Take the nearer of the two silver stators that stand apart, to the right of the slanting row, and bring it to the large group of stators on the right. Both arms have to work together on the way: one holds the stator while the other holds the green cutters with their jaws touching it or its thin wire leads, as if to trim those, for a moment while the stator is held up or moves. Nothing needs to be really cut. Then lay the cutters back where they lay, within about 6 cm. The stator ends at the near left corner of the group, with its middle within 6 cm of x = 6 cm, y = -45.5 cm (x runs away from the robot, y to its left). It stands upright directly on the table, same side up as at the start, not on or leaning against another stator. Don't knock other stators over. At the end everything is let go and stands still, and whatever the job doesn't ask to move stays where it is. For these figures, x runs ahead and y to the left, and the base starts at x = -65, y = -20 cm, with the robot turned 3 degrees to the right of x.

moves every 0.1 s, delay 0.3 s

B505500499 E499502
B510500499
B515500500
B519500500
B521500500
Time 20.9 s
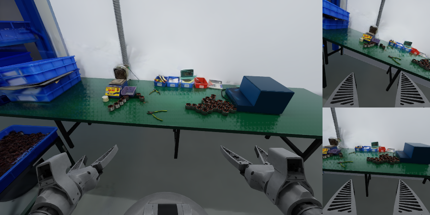C532 R576601336503535594600498498119e552562174 L443605335501536593594469511119e459561173 E500533

B522500500
B522500500
B522500500
B522500500
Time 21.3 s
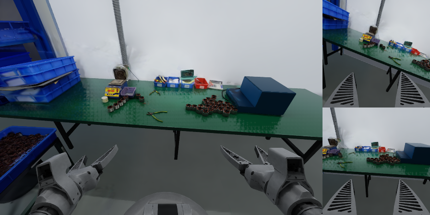C533 R575601335502535594600498499119e552562172 L441605332500536593594469512119e459561170 E500533

B522500500
B522500500
B522500500
B523500500
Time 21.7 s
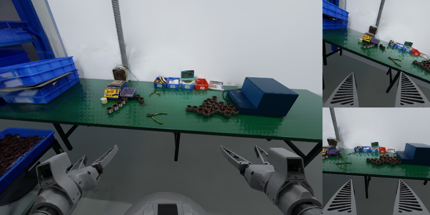C532 R573604339503535594600498498119e549564176 L439607337500536593594469512119e456563175 E500533

B523500500
B523500500
B523500500
B522500500
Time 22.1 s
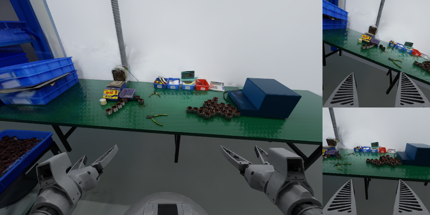C533 R573602336503535594600498497119e548563173 L439606335501536593594469511119e455562172 E500533

B522500500
B522500500
B522500500
B522500500
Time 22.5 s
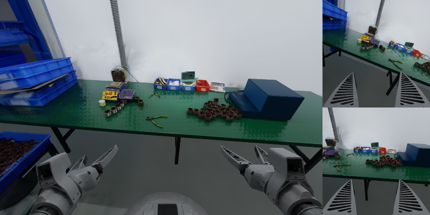C533 R573606333503535594600498497119e548566171 L439609333501536593594469511119e455565170 E500533

B522500500
B522500500
B522500500
B523500500
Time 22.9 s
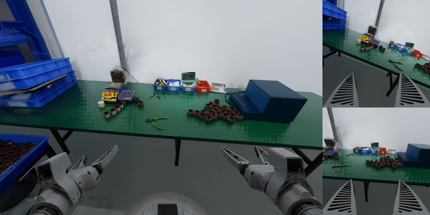C532 R575600338502535594600498498119e552561175 L442604336500536593594469512119e459560173 E500533

B523500500
B523500500
B523500500
B522500500
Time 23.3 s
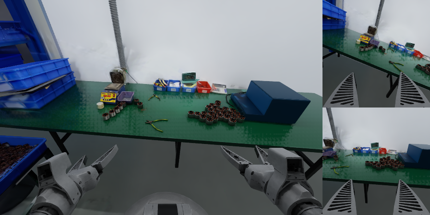C533 R571603335503535594600498498119e548564172 L438606333500536593594469512119e454562171 E500533

B522500500
B522500500
B522500500
B522500500
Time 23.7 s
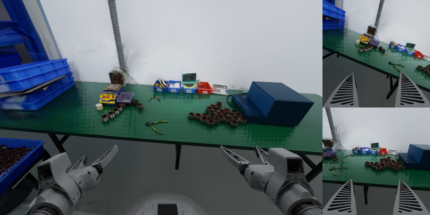C532 R574600335503535594600498498119e550561172 L441604334501536593594469512119e457560171 E500533

B522500500
B522500500
B522500500
B523500500
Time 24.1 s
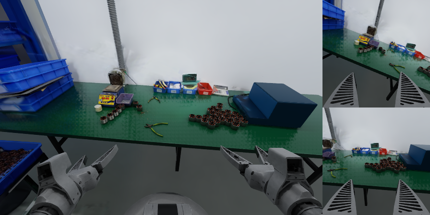C532 R571603335502535594600498499119e549564173 L438607333500536593594469512119e456563170 E500533

B523500500
B523500500
B522500500
B522500500
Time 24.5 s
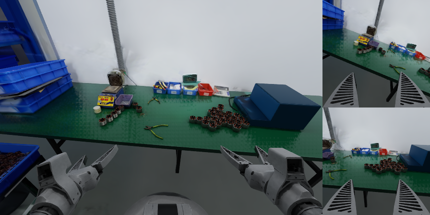C532 R577606337502535594600498499119e554566174 L443609334500536593594469512119e461565172 E500533

B522500500
B522500500
B522500500
B523500500
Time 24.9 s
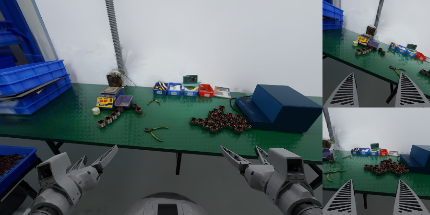C533 R573600334503535594600498498119e549561172 L439604333500536593594469512119e456560170 E500533

B523500500
B523500500
B522500500
B522500500
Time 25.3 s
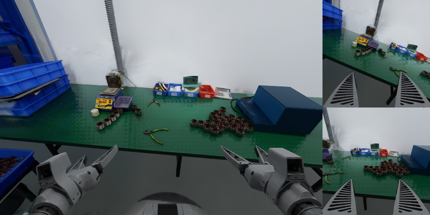C533 R576601333504535594600498497119e550562171 L442605333502536593595469510119e456561171 E500533

B522500500
B522500500
B522500500
B522500500
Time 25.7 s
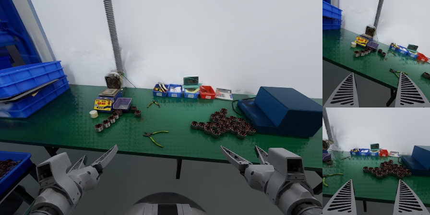C533 R578598335503535594600498498119e554559172 L444602333500536593594469512119e461558171 E500533

B522500500
B523500500
B523500500
B523500500
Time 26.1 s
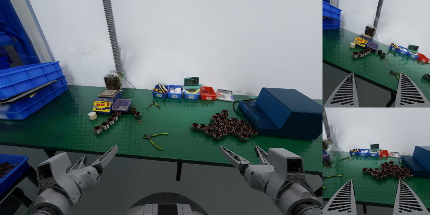C533 R574601336504535594600498497119e548561173 L440604336502536593595469510119e455560173 E500533

B523500500
B522500500
B522500500
B522500500
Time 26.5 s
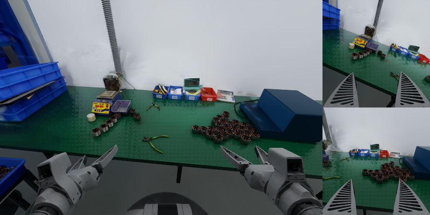C532 R576602335502535594600498499119e554562173 L443605333500536593594469512119e460561171 E500533

B522500500
B522500500
B522500500
B522500500
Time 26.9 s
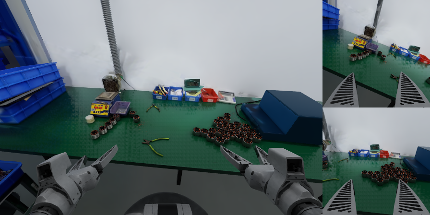C533 R574601337503535594600498498119e550562174 L440605335500536593594469512119e457561173 E500533

B522500500
B523500500
B523500500
B523500500
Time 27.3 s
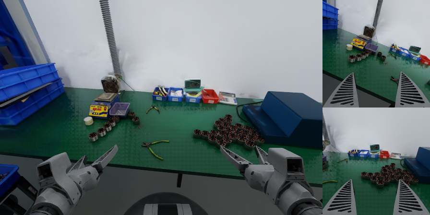C532 R575603337503535594600498497119e551564175 L442607336501536593594469511119e457563174 E500533

B523500500
B522500500
B522500500
B522500500
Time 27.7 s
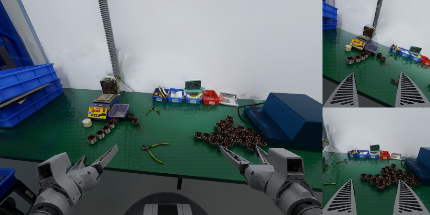C533 R573598337503535594600498498119e549559174 L440602335501536593594469511119e456558173 E500533

B522500500
B522500500
B517500500
B512500500
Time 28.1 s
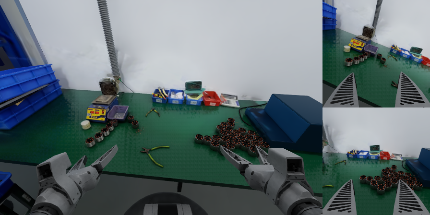C534 R572604332502535594600498498119e548565170 L438608331500536593594469512119e455564168 E500533

B508500500
hold
hold
hold
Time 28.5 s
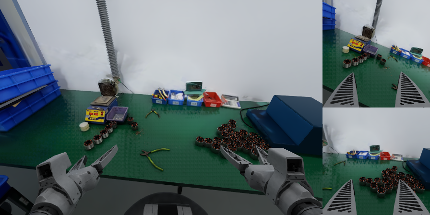C532 R574599337502535594600498499119e552559175 L441602335500536593594469512119e458558172 E500533

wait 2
R492502503499496500492 L501501506499501501493
R485504506498491499492 L502503512498503502493
R475505511497486499489 L504501520497505504489e466536520
R468506514497482499493 L506501526496506504492e458544531
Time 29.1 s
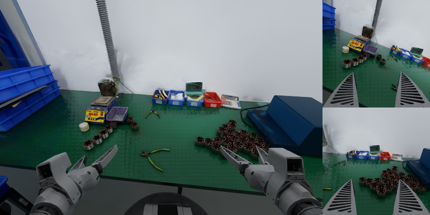C532 R574599337501535594600498500117e553561175 L441603335500537593594469512117e457560173 E500533

R466506515496483498489 L509500530497507505490
R466507515495485498493 L508499531498507504493
R473503512497488498500 L505499524499505503500
R474503511497488497493e533527534 L505500524498504503493
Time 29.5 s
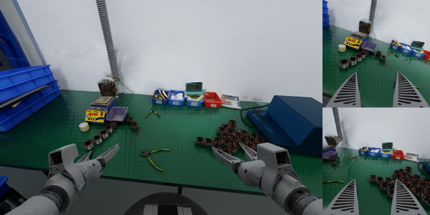C532 R563603341483540590598497520100e562571181 L442606342503543590596475509102e447573182 E500533

R469507511494487497492 L506503526497505503493
R475505510495489497500 L504500524498504503500e477520540
R473504510495489497493 L504500524498504503492e476516541
R466508508492488497493 L503503525497505504492
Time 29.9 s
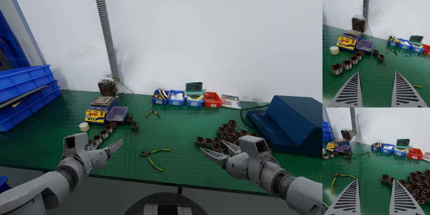C532 R551606345468547582593497538088e575584195 L444608352508548588598479503091e439587199 E500533

R473504508494490497500 L503501522498504503500
R474503509494492495492 L504501523498504503493
R469507506490491494492 L507504526497506503493
R485503507494495494500e562479569 L501502517498504503500
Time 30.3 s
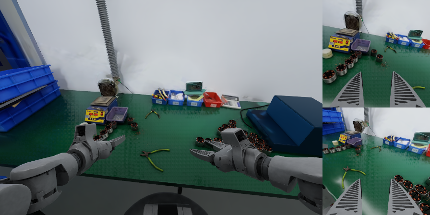C532 R540610347459556572586498551079e584594215 L445609360510552585599483498081e432594215 E500533

R489504506493496494500e554476566 L495500512499501503500
R481506506489496492493e545472589 L503504516498503503493e474492526
R473508507486495490493e536464607 L505506524496505504493e468488537
R478507509487496489500e532459602 L500502523498504504500
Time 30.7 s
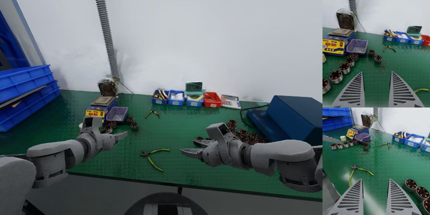C532 R529612349454562563580499560070e597594238 L446610369513555583599487493074e420594229 E500533

R480508511485499486500e533439612 L500502524498504504500
R482508515485501484500e538405620 L504506525497504503500
R493505520488504484500e531398605 L502503522498503503500
R495507521487508483500e514381607 L503504521497504503500e480482529
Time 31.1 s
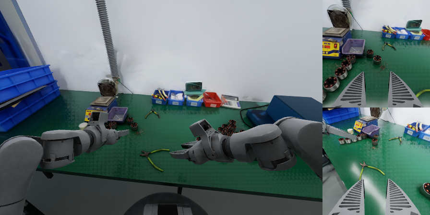C532 R515615346451572550574504567063e606586261 L448613376515560579599491488067e411591241 E500533

R493508523486511481500e491369609 L505508523496505504500e477477533
R497507525487512481500e479378596 L497504523498503504500
R498507526488513479500e463380589 L499503520499503502500
R500506529491513479500e453391576 L503505517498503502500
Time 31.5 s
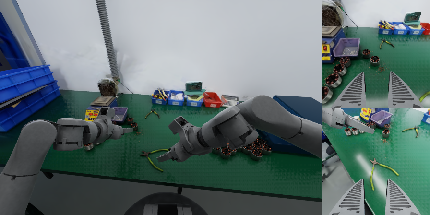C532 R502618343456582536571508570063e610566290 L451617384518565574598494482067e405586253 E500533

R500501531495511481500e449409559 L500504515499502502500e484478519
R496494530499508486500e453434539 L500503512499502502500e481475515
R488487521502503495500 L495501510
R489497504499501498500 L498500508500501501500
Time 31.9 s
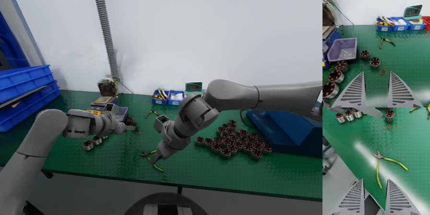C532 R497624342473594522577508563063e601542313 L452620391519568571597497477067e401580263 E500533

R493503499498501497500e482482508 L502502506e490484508
R494504498498501497500e483477507 L500502506500501501500e488480507
R491498502 L497500506
R492499501499501499500 L499500505
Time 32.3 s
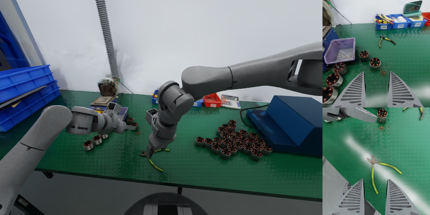C532 R494622348482596522581501559063e589528322 L452622394519569569597499475067e397574267 E500533

R494502499498502498500e485481504 L502501504499500500500e493485506
R495502499e484476503 L501502504e491482508
R493498503500501499500 L495497508501500500500
R496499502 L499499504
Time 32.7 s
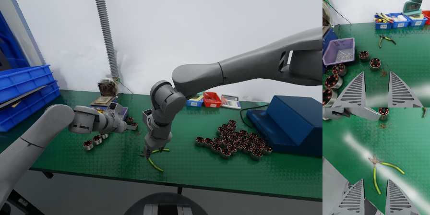C532 R491623347486597519582500557063e583521324 L453624395519570568596500473067e393569269 E500533

Re497493500 L499499502
R501501499e499494500
hold
hold
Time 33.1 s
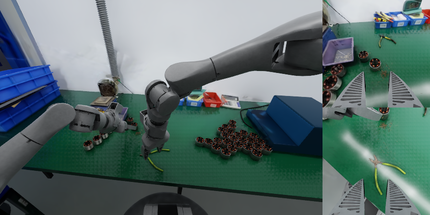C532 R489623347488597519582499557063e579516325 L452624396520571568596500473067e391564271 E500533

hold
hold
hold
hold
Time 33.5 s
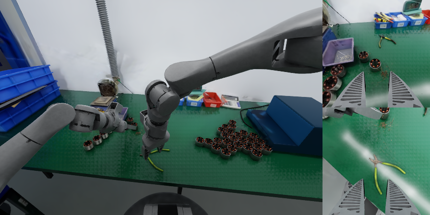C532 R490623347488597519582499557063e578515325 L452624397520570568596500473067e391564271 E500533

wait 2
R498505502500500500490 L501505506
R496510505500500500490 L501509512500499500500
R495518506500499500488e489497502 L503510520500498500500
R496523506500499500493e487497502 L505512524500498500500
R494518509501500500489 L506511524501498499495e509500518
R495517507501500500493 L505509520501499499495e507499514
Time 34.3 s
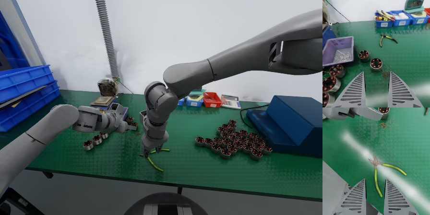C532 R489625349488597519583500556052e577516325 L452626398519571568596500473067e392565272 E500533

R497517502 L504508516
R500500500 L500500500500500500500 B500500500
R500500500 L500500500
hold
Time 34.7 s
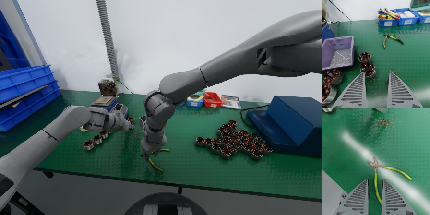C532 R487634351488597519583499556036e573516326 L451632407516570569597501477063e395565279 E500533

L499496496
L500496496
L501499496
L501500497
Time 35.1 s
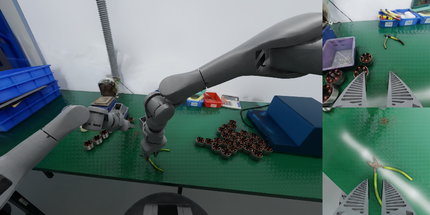C532 R487634352488597519583499556036e573517326 L451631407516570569597501477063e395565279 E500533

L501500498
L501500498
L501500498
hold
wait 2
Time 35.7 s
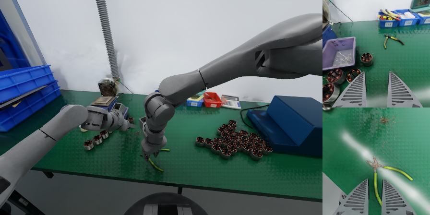C532 R487635351488597519583499556036e573517326 L451630407516570569597501476063e395565278 E500533

hold
L500498500
L500496500
L500494500
L500491501
L499490500
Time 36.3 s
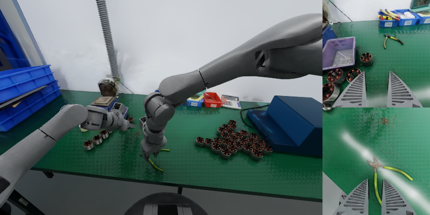C532 R487635351488597519583499556036e573517326 L451630406516571569597501476063e394565278 E500533

L497490500
L495491498501495500500
L493492497501490500500
L497498494500486499500e510514500
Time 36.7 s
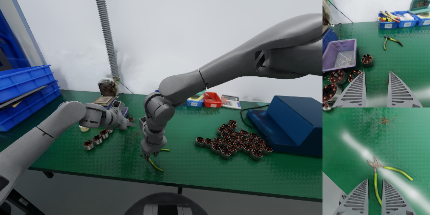C532 R487635351488597519583499556036e573517326 L450627406516571569597501476063e394564278 E500533

L496499494499483499500e515518503
L494498497500481499500
L493511487498480497500
L502500497500489498500
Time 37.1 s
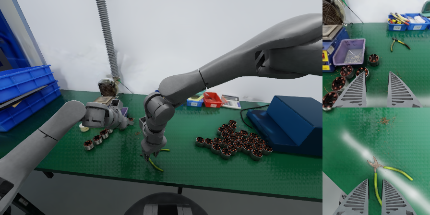C532 R487635351488597519583499556036e573517326 L446624404503570571600502493063e398570277 E500533

L504513487496486497500e609565491
L506517483495483496500e595543491
L511511487496487496500e565521494
L510503494498490496500
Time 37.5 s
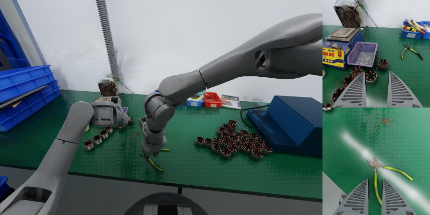C532 R487635351488597519583499556036e573517326 L441619406490567574599503510063e413584277 E500533

L500500497498488498500
L500499497499488498500
L504499499499494498500
L502500500500494499500
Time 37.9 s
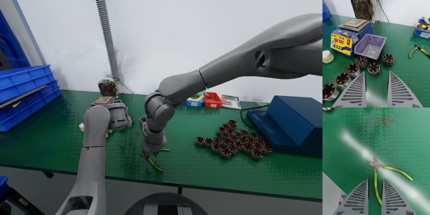C532 R487635351488597519583499556036e573517326 L440623401476569568594501533063e443596275 E500533

L497500499500490500500
L502499500500493499500e521497502
L506499502
L501499502
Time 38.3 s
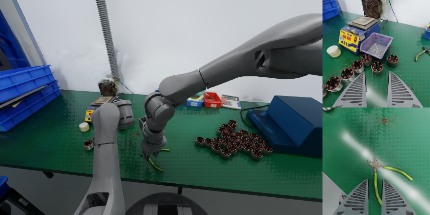C532 R487635351488597519583499556036e573517326 L439624400468570564590501544063e454596276 E500533

hold
hold
R500503500 L497506506
R499506501 L495514510
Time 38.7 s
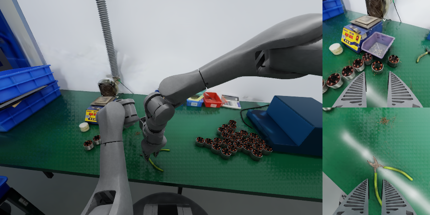C532 R487635351488597519583499556036e573518326 L440623400466571562588500547063e458595277 E500533

R499509501 L490518514
R500510501e494496501 L489518515
R501510500e493493501 L490515513e495499503
R501503503 L493508508e502499501
R501503503 L498507507
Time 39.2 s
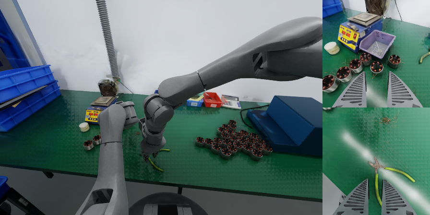C532 R486636352487597519582500557036e572519326 L439628404467571562588500547063e456595277 E500533

R502505503 L497507508
R503506501 L494507507
R503506500 L494505506
R503505501e497495500 L495505505
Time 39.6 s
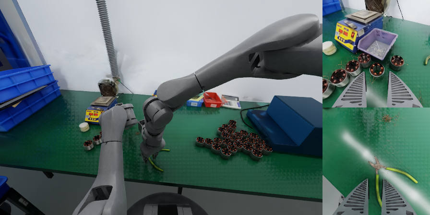C532 R485639352487597519582500557036e570517326 L436634408466571562588500547063e454594279 E500533

R503504502e497494500 L496503504
R502501503 L496502503
R502502502 L496502504
R503503502 L496503504
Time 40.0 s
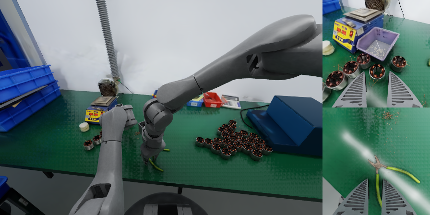C532 R485641351487598518582500557036e569517326 L435636410466571562588500548063e452594280 E500533

R503503502 L496503504
R503503501 L497502503
R503503500 L497500501
R504503501 L498500501
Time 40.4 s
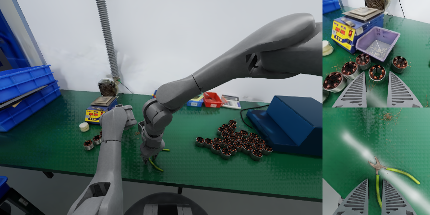C532 R485641352487597519582500557036e569517326 L434637411466571562588500548063e451594281 E500533

R504502501 L498500501
R502501500 L498499500
L498499500
hold
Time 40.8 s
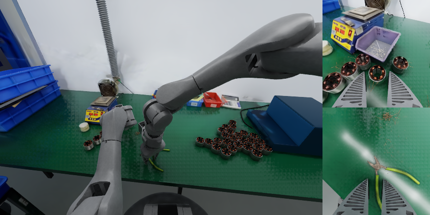C532 R485641352488597519582500557036e569517326 L434638412466571562588500548063e451594281 E500533

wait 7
R501501500500500500494 L500500500500500500494
R501501500500500500494 L500500500500500500494
R502501501500500500488 L500500500500500500488
R502501501500500500488 L500501500500500500488
R502498500500500500488 L500501500500500500488
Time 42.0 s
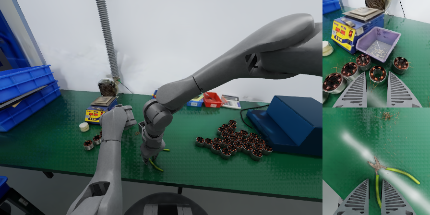C532 R485641352487597519582500557032e569517326 L433637412466570562588500548058e451594281 E500533

R501497501500500500490 L500501500500500500488
R500498501500500500492 L500501500500500500494
R500498501500500500495 L500501499500500500494
R500498501500500500495 L500501499500500500494
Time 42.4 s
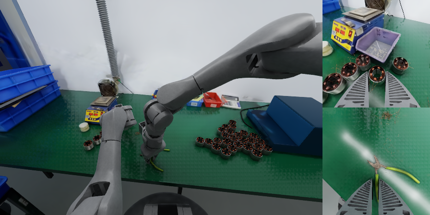C532 R486641352487597518582500557012e569517326 L434637412466570563588500548046e451594281 E500533

R500499501500500500495 L500501500500500500504
R500498501500500500495
R500499500500500500504
hold
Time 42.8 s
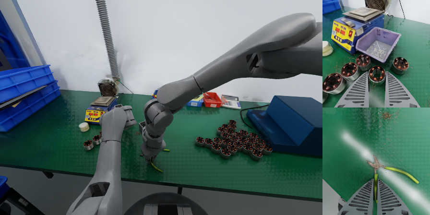C532 R486641352488597518582500557007e569517326 L433637412466570563588499548046e451594281 E500533

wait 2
R500498500 L500496499
R500497500 L501491499
R500495500 L501485498
R499494499 L503480499
R499492500 L505476497500505499500
R499492500 L507474496500510499500
R499492500 L506477491500515500500
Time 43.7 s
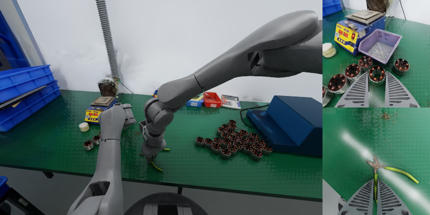C532 R486640352488598518583500556007e569516326 L432634411465570562587501548046e451594281 E500533

R498491500500498500500 L507480487501518500500
R498491500 L500486479500520502500e420494480
R498491500500497500500 L500490474500522503500e420486477
R498491500500496500500 L499496472499521504500e423477475
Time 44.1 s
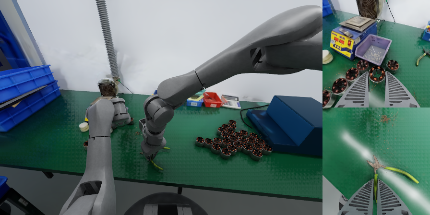C532 R486637352488598518582500557007e570514326 L436625409477571567594498535046e443593280 E500533

R498491501501496500500 L499500474499519504500
R498491503501497501500 L502500477500519502500
R498491501500497501500 L507501476500519501500e446464473
R498491501501496500500 L504502475500519502500e446454473
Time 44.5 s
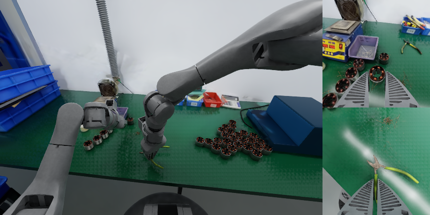C532 R486634351488598517580500560007e570512326 L439622400495570571600498509046e417589273 E500533

R498491502501496500500 L506502475500519502500
R498491501500496500500 L504502476500519502500
R498491501500496500500 L506501476500519501500e468446480
R498491502501497501500 L506501475500519501500e474447483
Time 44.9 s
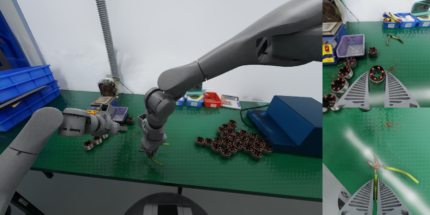C532 R487631352487598517578499563007e571510325 L443622391514570570598498481046e396575262 E500533

R498491502501497501500 L506502475500519502500
R498491501501496500500 L508504474500519501500
R498491501501496500500 L508504475500519501500
R498491502500496500500 L509505474499519501500
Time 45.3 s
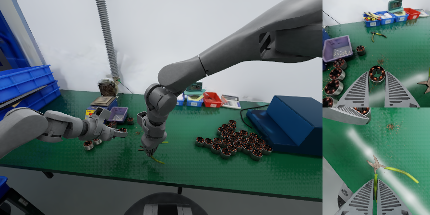C532 R487628351486598516575500566007e571508325 L446622382533570564589500455046e383555254 E500533

R498491502500496500500 L509503475499519500500
R499492502501497501500 L509502479500517500500e500498499
R498493501501497501500 L508501483500514500500e501507500
R498494501 L511498488500511499500
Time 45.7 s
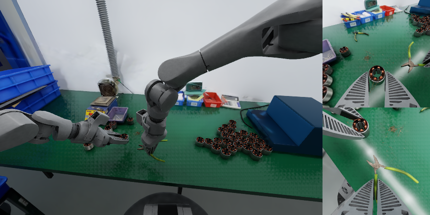C532 R486626351485598515571500570007e571506325 L450623372548570552573500432046e380542251 E500533

R498496501 L506498495500506499500
R498496502501498500500 L505497498501507500500
R498496501 L507498496501509500500e502510507
R498496502 L507496498501509500500e503514506
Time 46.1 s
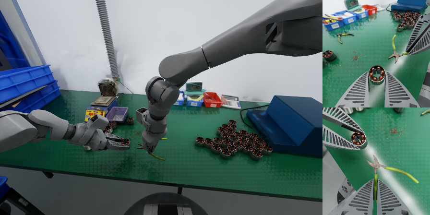C532 R487623351484598515569500572007e572504324 L454624364558571540557500418046e380541252 E500533

R498496501500498500500 L509495499500507498500
R498497501 L506494502501505499500
R498497502e502503501 L505495502501505500500
R498497501501498500500 L506497501500507500500e503509509
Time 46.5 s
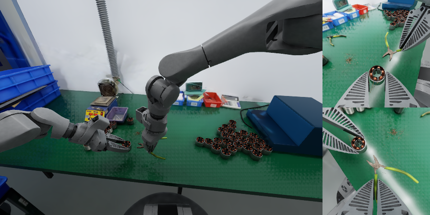C532 R487622351484598515568500573007e572504324 L456625362562571533546500411046e380544254 E500533

R500499501 L506495503501507500500e504511510
L507493504502504498500
L503495503
L502498501
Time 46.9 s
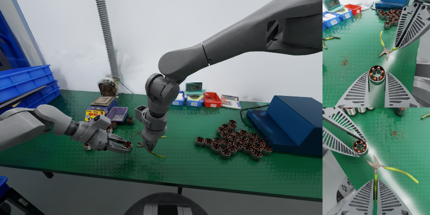C532 R486621352484598515567499574007e572504324 L457625361564572527540500408046e381545257 E500533

L502499500
L502499500
L502499500
hold
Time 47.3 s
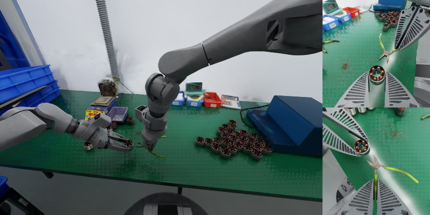C532 R486621352484598515566499575007e572504324 L459624362566571526537501407046e381546258 E500533

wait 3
R497501501
R494501501
R491501501
R491502500
R492502499
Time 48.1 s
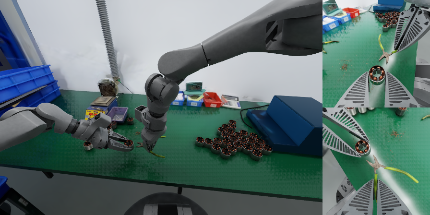C532 R485621352484598515566499575007e571505325 L459624362566570526536501407045e381547258 E500533

R495501499
R496501499
R495501499
R494501499
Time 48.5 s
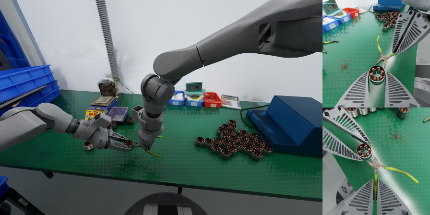C532 R483621353484597516566499575007e569505325 L459624362566570526536501407045e381547258 E500533

R495501499
R495501499
R496500499
R496499499
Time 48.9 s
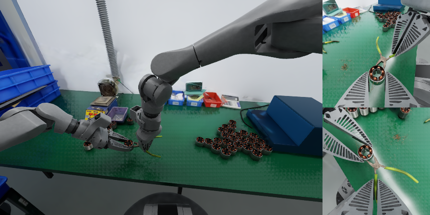C532 R481622353484598516566499575007e567506325 L459624362566570526536501407045e381547258 E500533

R497499499
R497499499
R497499498
R497499499
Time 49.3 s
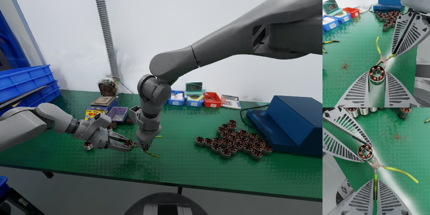C532 R481622353485598515566499575007e567506325 L459624362566570526536501407045e381547258 E500533

R497499499
R497499499
R497500499
R498500500
R498499500
R498499500
R498499500
R498500500
R498500500
R498499500
R498499500
R498500500
R498500500
R504500500500502501500
R511501499500505501500
R515511499500509500500
R519521500500511499500
R515527499500510499500
R510527499500508499500
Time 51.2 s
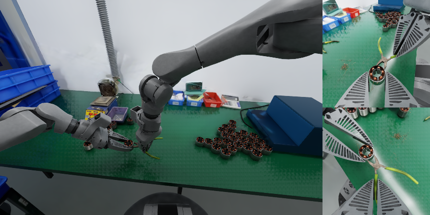C532 R481622352483597516570500572007e569507325 L459624362566570526536501407045e381547258 E500533

R508524498500506498500
R508517498499504498500
R507514498499503499500
R507514501500503499500
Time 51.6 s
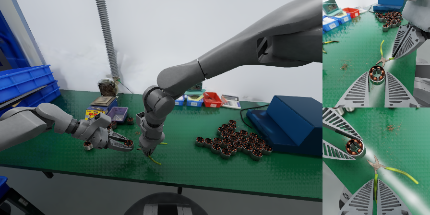C532 R484630352485597518578500562007e571511326 L459624362566570526536501407045e381547258 E500533

R508514500500503498500
R508512500500502498500
R507510500
R508508501
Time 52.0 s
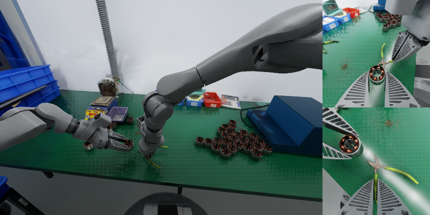C532 R484635351485597518581501559007e570514326 L459624362566570526536501407045e381547258 E500533

R508509501
R507509502
R507510501e496499500
R507507501e497498500
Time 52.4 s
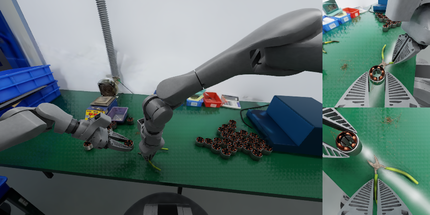C532 R484637351486597518582501557007e570515326 L459624362566570526536501407045e381547258 E500533

R506502503
R505501503
R505501502
R505502502
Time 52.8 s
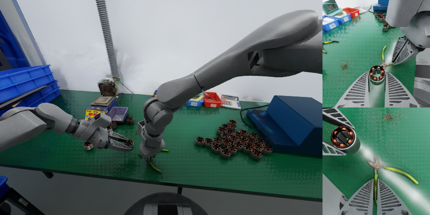C532 R485639351486597518582501557007e569516326 L459624362566570526536501407045e381547258 E500533

R505502502
R505502501
R504501501
R503501501
R502501500
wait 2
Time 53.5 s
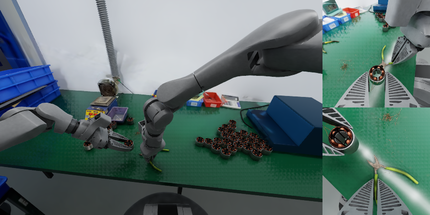C532 R485640351487597518582500557007e569516326 L459624362566570526536501407045e381547258 E500533

hold
R501500500500501500528
R500500500500501500528
R499500500500501500516
hold
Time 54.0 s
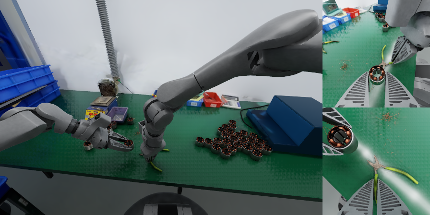C532 R486640351487597518582500557012e569516326 L459624362566570526536501407045e381547258 E500533

hold
hold
hold
R500488500
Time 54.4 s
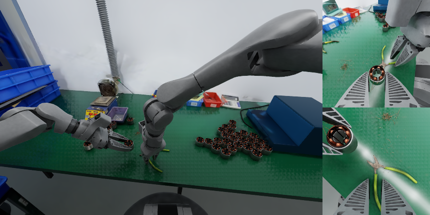C532 R486640351488597519582499557033e569515326 L459624362566570526536501407045e381547258 E500533

R501477500
R501466501
R503462501
R503467501
R510470503
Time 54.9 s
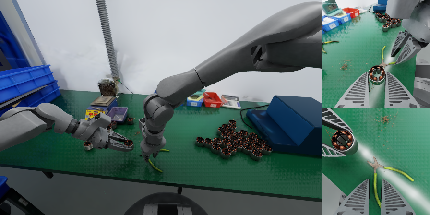C532 R486636351488598518583500556033e570513326 L459624362566570526536501407045e381547258 E500533

R518470504
R519470506
R524479507 L506500500
R529487507 L513500500
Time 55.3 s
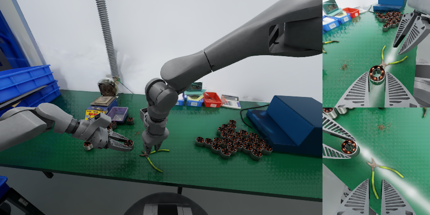C532 R490622352488598518583499556033e575504324 L459624362566570526536501407045e381547258 E500533

R534493508 L514500500
R534496508 L518500501
R535497508 L524500501
R535498507 L525499501
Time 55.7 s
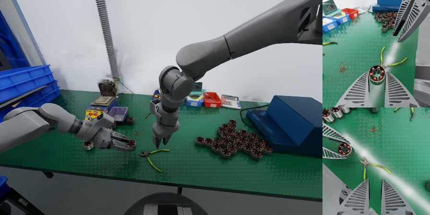C532 R501615355488597519583500556033e584499321 L463624362566570526536501407045e382548259 E500533

R535498507 L528498501e507516510
R536498507e529510487 L532499501e509518512
R534498507e527512487 L534498501
R533500506 L532498502
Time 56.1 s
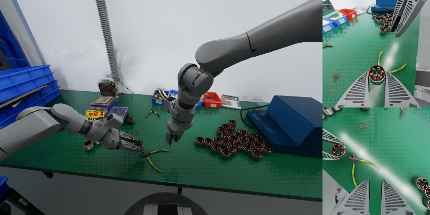C532 R515615358488597519583499556033e595499316 L472624361566570526536501407045e383551262 E500533

R534500506 L532498502
R535500506 L532498502
R535499507 L532497502
R537499508 L533497502
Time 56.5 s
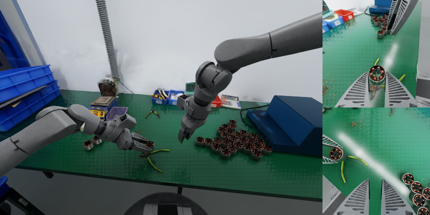C532 R527614361488597519582499557033e604502312 L485625361566570526536500407045e386557267 E500533

R536499507 L532497502
R536499507e517513486 L532497502
R537499507e516515486 L533498502
R534500506 L532498502
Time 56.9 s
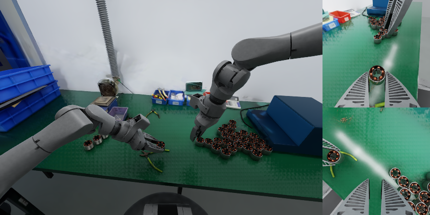C532 R542614365488597519582500557033e613505305 L500625361566570526536500407045e392564274 E500533

R534500506 L532498502
R534499507 L533498501
R534499507 L532498501
R534499507 L532499502
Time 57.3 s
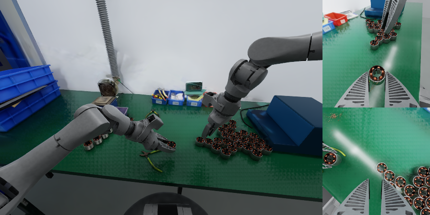C532 R557614368488597519582499557033e619509300 L513625361566570526536501407045e400569282 E500533

R535499507 L532500502
R533499506 L532500501
R533499506 L533500501
R534499507 L534500501
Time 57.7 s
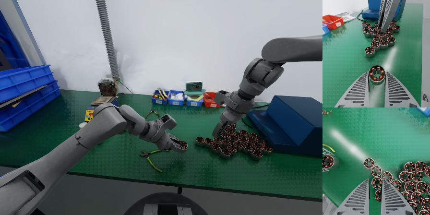C532 R569614371488597519582499557033e622511296 L525625361566570526536501407045e408573288 E500533

R531498507 L531500501e524501516
R525499504 L527500501e520499514
R519499503 L522500500
R515499502e501493497 L519500498
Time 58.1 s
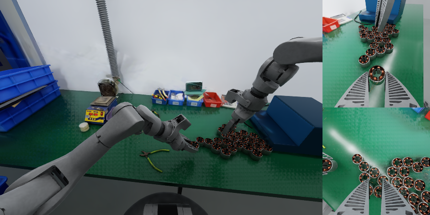C532 R583614375488597519582499557033e625513292 L539625361566570526536501407045e419577294 E500533

R513499503e501492497 L515501498
R508494507 L509502500
R504497504 L506503501
R502499501 L505503501
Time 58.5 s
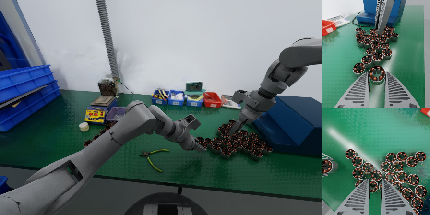C532 R592615375488598518583500556033e626513290 L550624361567570526536501407045e427577298 E500533

L505502500e503494507
L504502500e501493507
L503501502
Re499492500 L504501501
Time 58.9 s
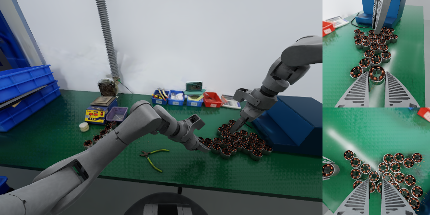C532 R593613376487597519583500556033e626512290 L554625361567570526536501407045e430577299 E500533

Re499491500 L506501499
R497495504 L504501499
L502501499
Le499496503
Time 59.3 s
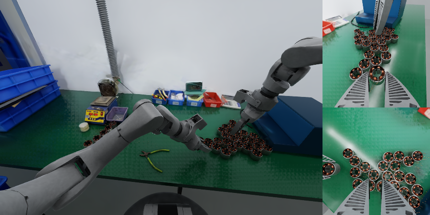C532 R594615375488598518583500556033e626511290 L555625362566570527536501407045e431576301 E500533

Le498496504
L498501502
hold
hold
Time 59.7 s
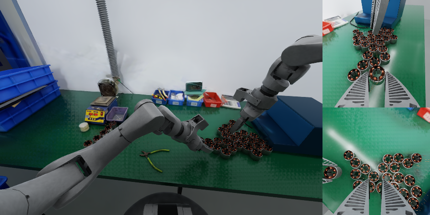C532 R593613377488597519582500557033e626510290 L557625361566570526536501407045e431575302 E500533

hold
hold
hold
hold
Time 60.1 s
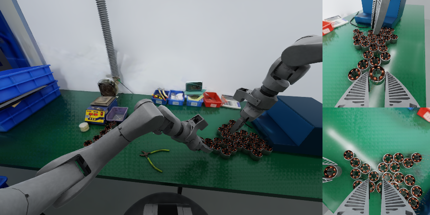C532 R593613377488597519582500557033e626510290 L556625361566570526536501407045e431575302 E500533

hold
L504505501
L507510503
L507513504
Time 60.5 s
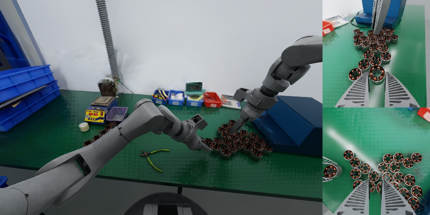C532 R593613377488597519582500557033e626510290 L556625361566570526536501407045e431574302 E500533

L505514505
L503513504
L502508502e499495504
L501507501e497495504
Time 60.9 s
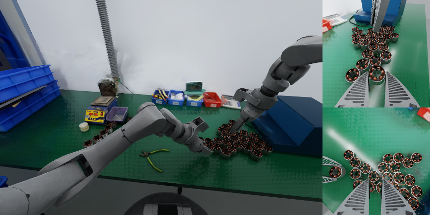C532 R593613376488597519582500557033e626510290 L558630362566570526536500407045e432575302 E500533

L498506504
L499507501
L500507500
L500507500
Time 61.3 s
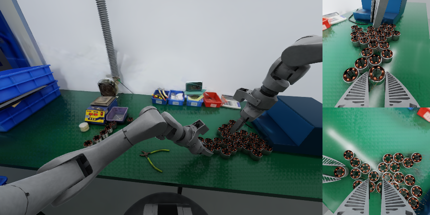C532 R593613376488597519582500557033e626510290 L559633363566570526536501407045e431574303 E500533

L499506501
L499506501e498496503
L499506501e498495504
L498501503
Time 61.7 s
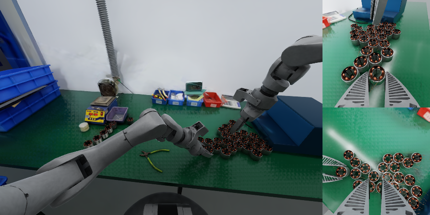C532 R593613376488597519582500557033e626510290 L559636363566570526536500407045e431574303 E500533

hold
hold
hold
L500500500500500500520
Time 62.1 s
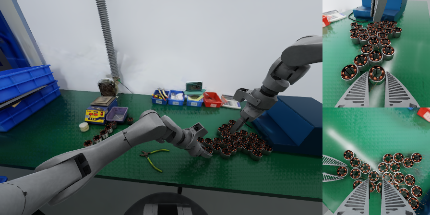C532 R593613376488597519582500557033e626510290 L559637363566570526536501407045e430573303 E500533

L500500500500500500520
L500500499500500500512
hold
hold
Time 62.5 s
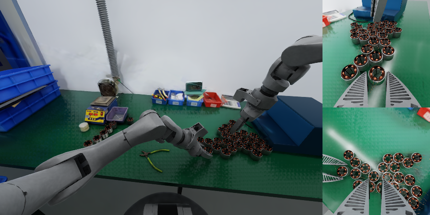C532 R593613376488597519582500557033e626510290 L559637363566570526536501407057e430573303 E500533

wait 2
L494491497
L488482495
L480474494
L475468491
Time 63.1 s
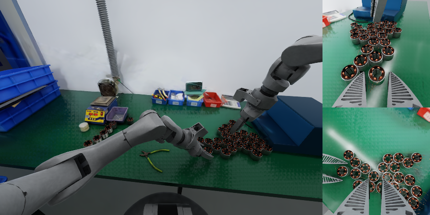C532 R593613376488597519582500557033e626510290 L559636363566570526536501407063e430573303 E500533

L473466491
L473467490e480487500
L478473491e482486502
L480477498
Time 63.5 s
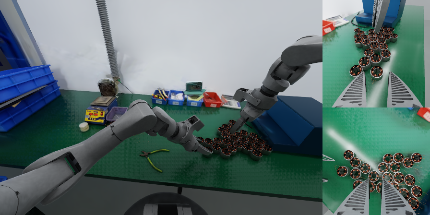C532 R593613376488597519582500557033e626510290 L553625360567570526536500407063e425571302 E500533

L488488499
L495498500e497494502
L498501501e498495503
L499500503
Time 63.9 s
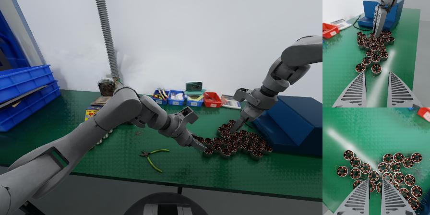C532 R593613376488597519582500557033e626510290 L544613357567570526536500407063e418567302 E500533

hold
hold
hold
hold
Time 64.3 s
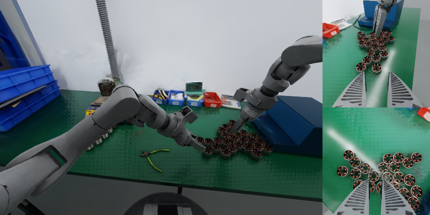C532 R593613376488597519582500557033e626510290 L543613356566570526536501407063e417566302 E500533

hold
hold
hold
hold
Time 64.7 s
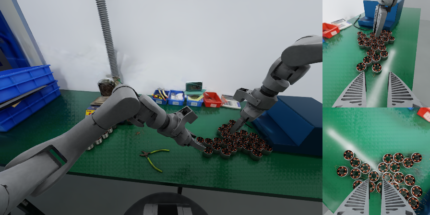C532 R593613376488597519582500557033e626510290 L543613357566570526536501407063e417566302 E500533

hold
hold
hold
hold
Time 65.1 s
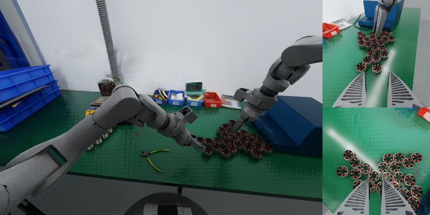C532 R593613376488597519582500557033e626510290 L543613357566570526536501407063e417566302 E500533

hold
hold
hold
hold
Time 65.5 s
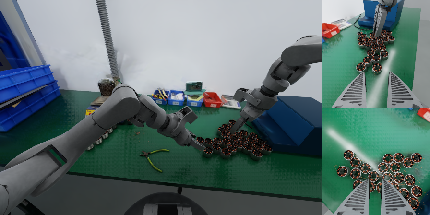C532 R593613376488597519582500557033e626510290 L543613357566570526536501407063e417566302 E500533

done
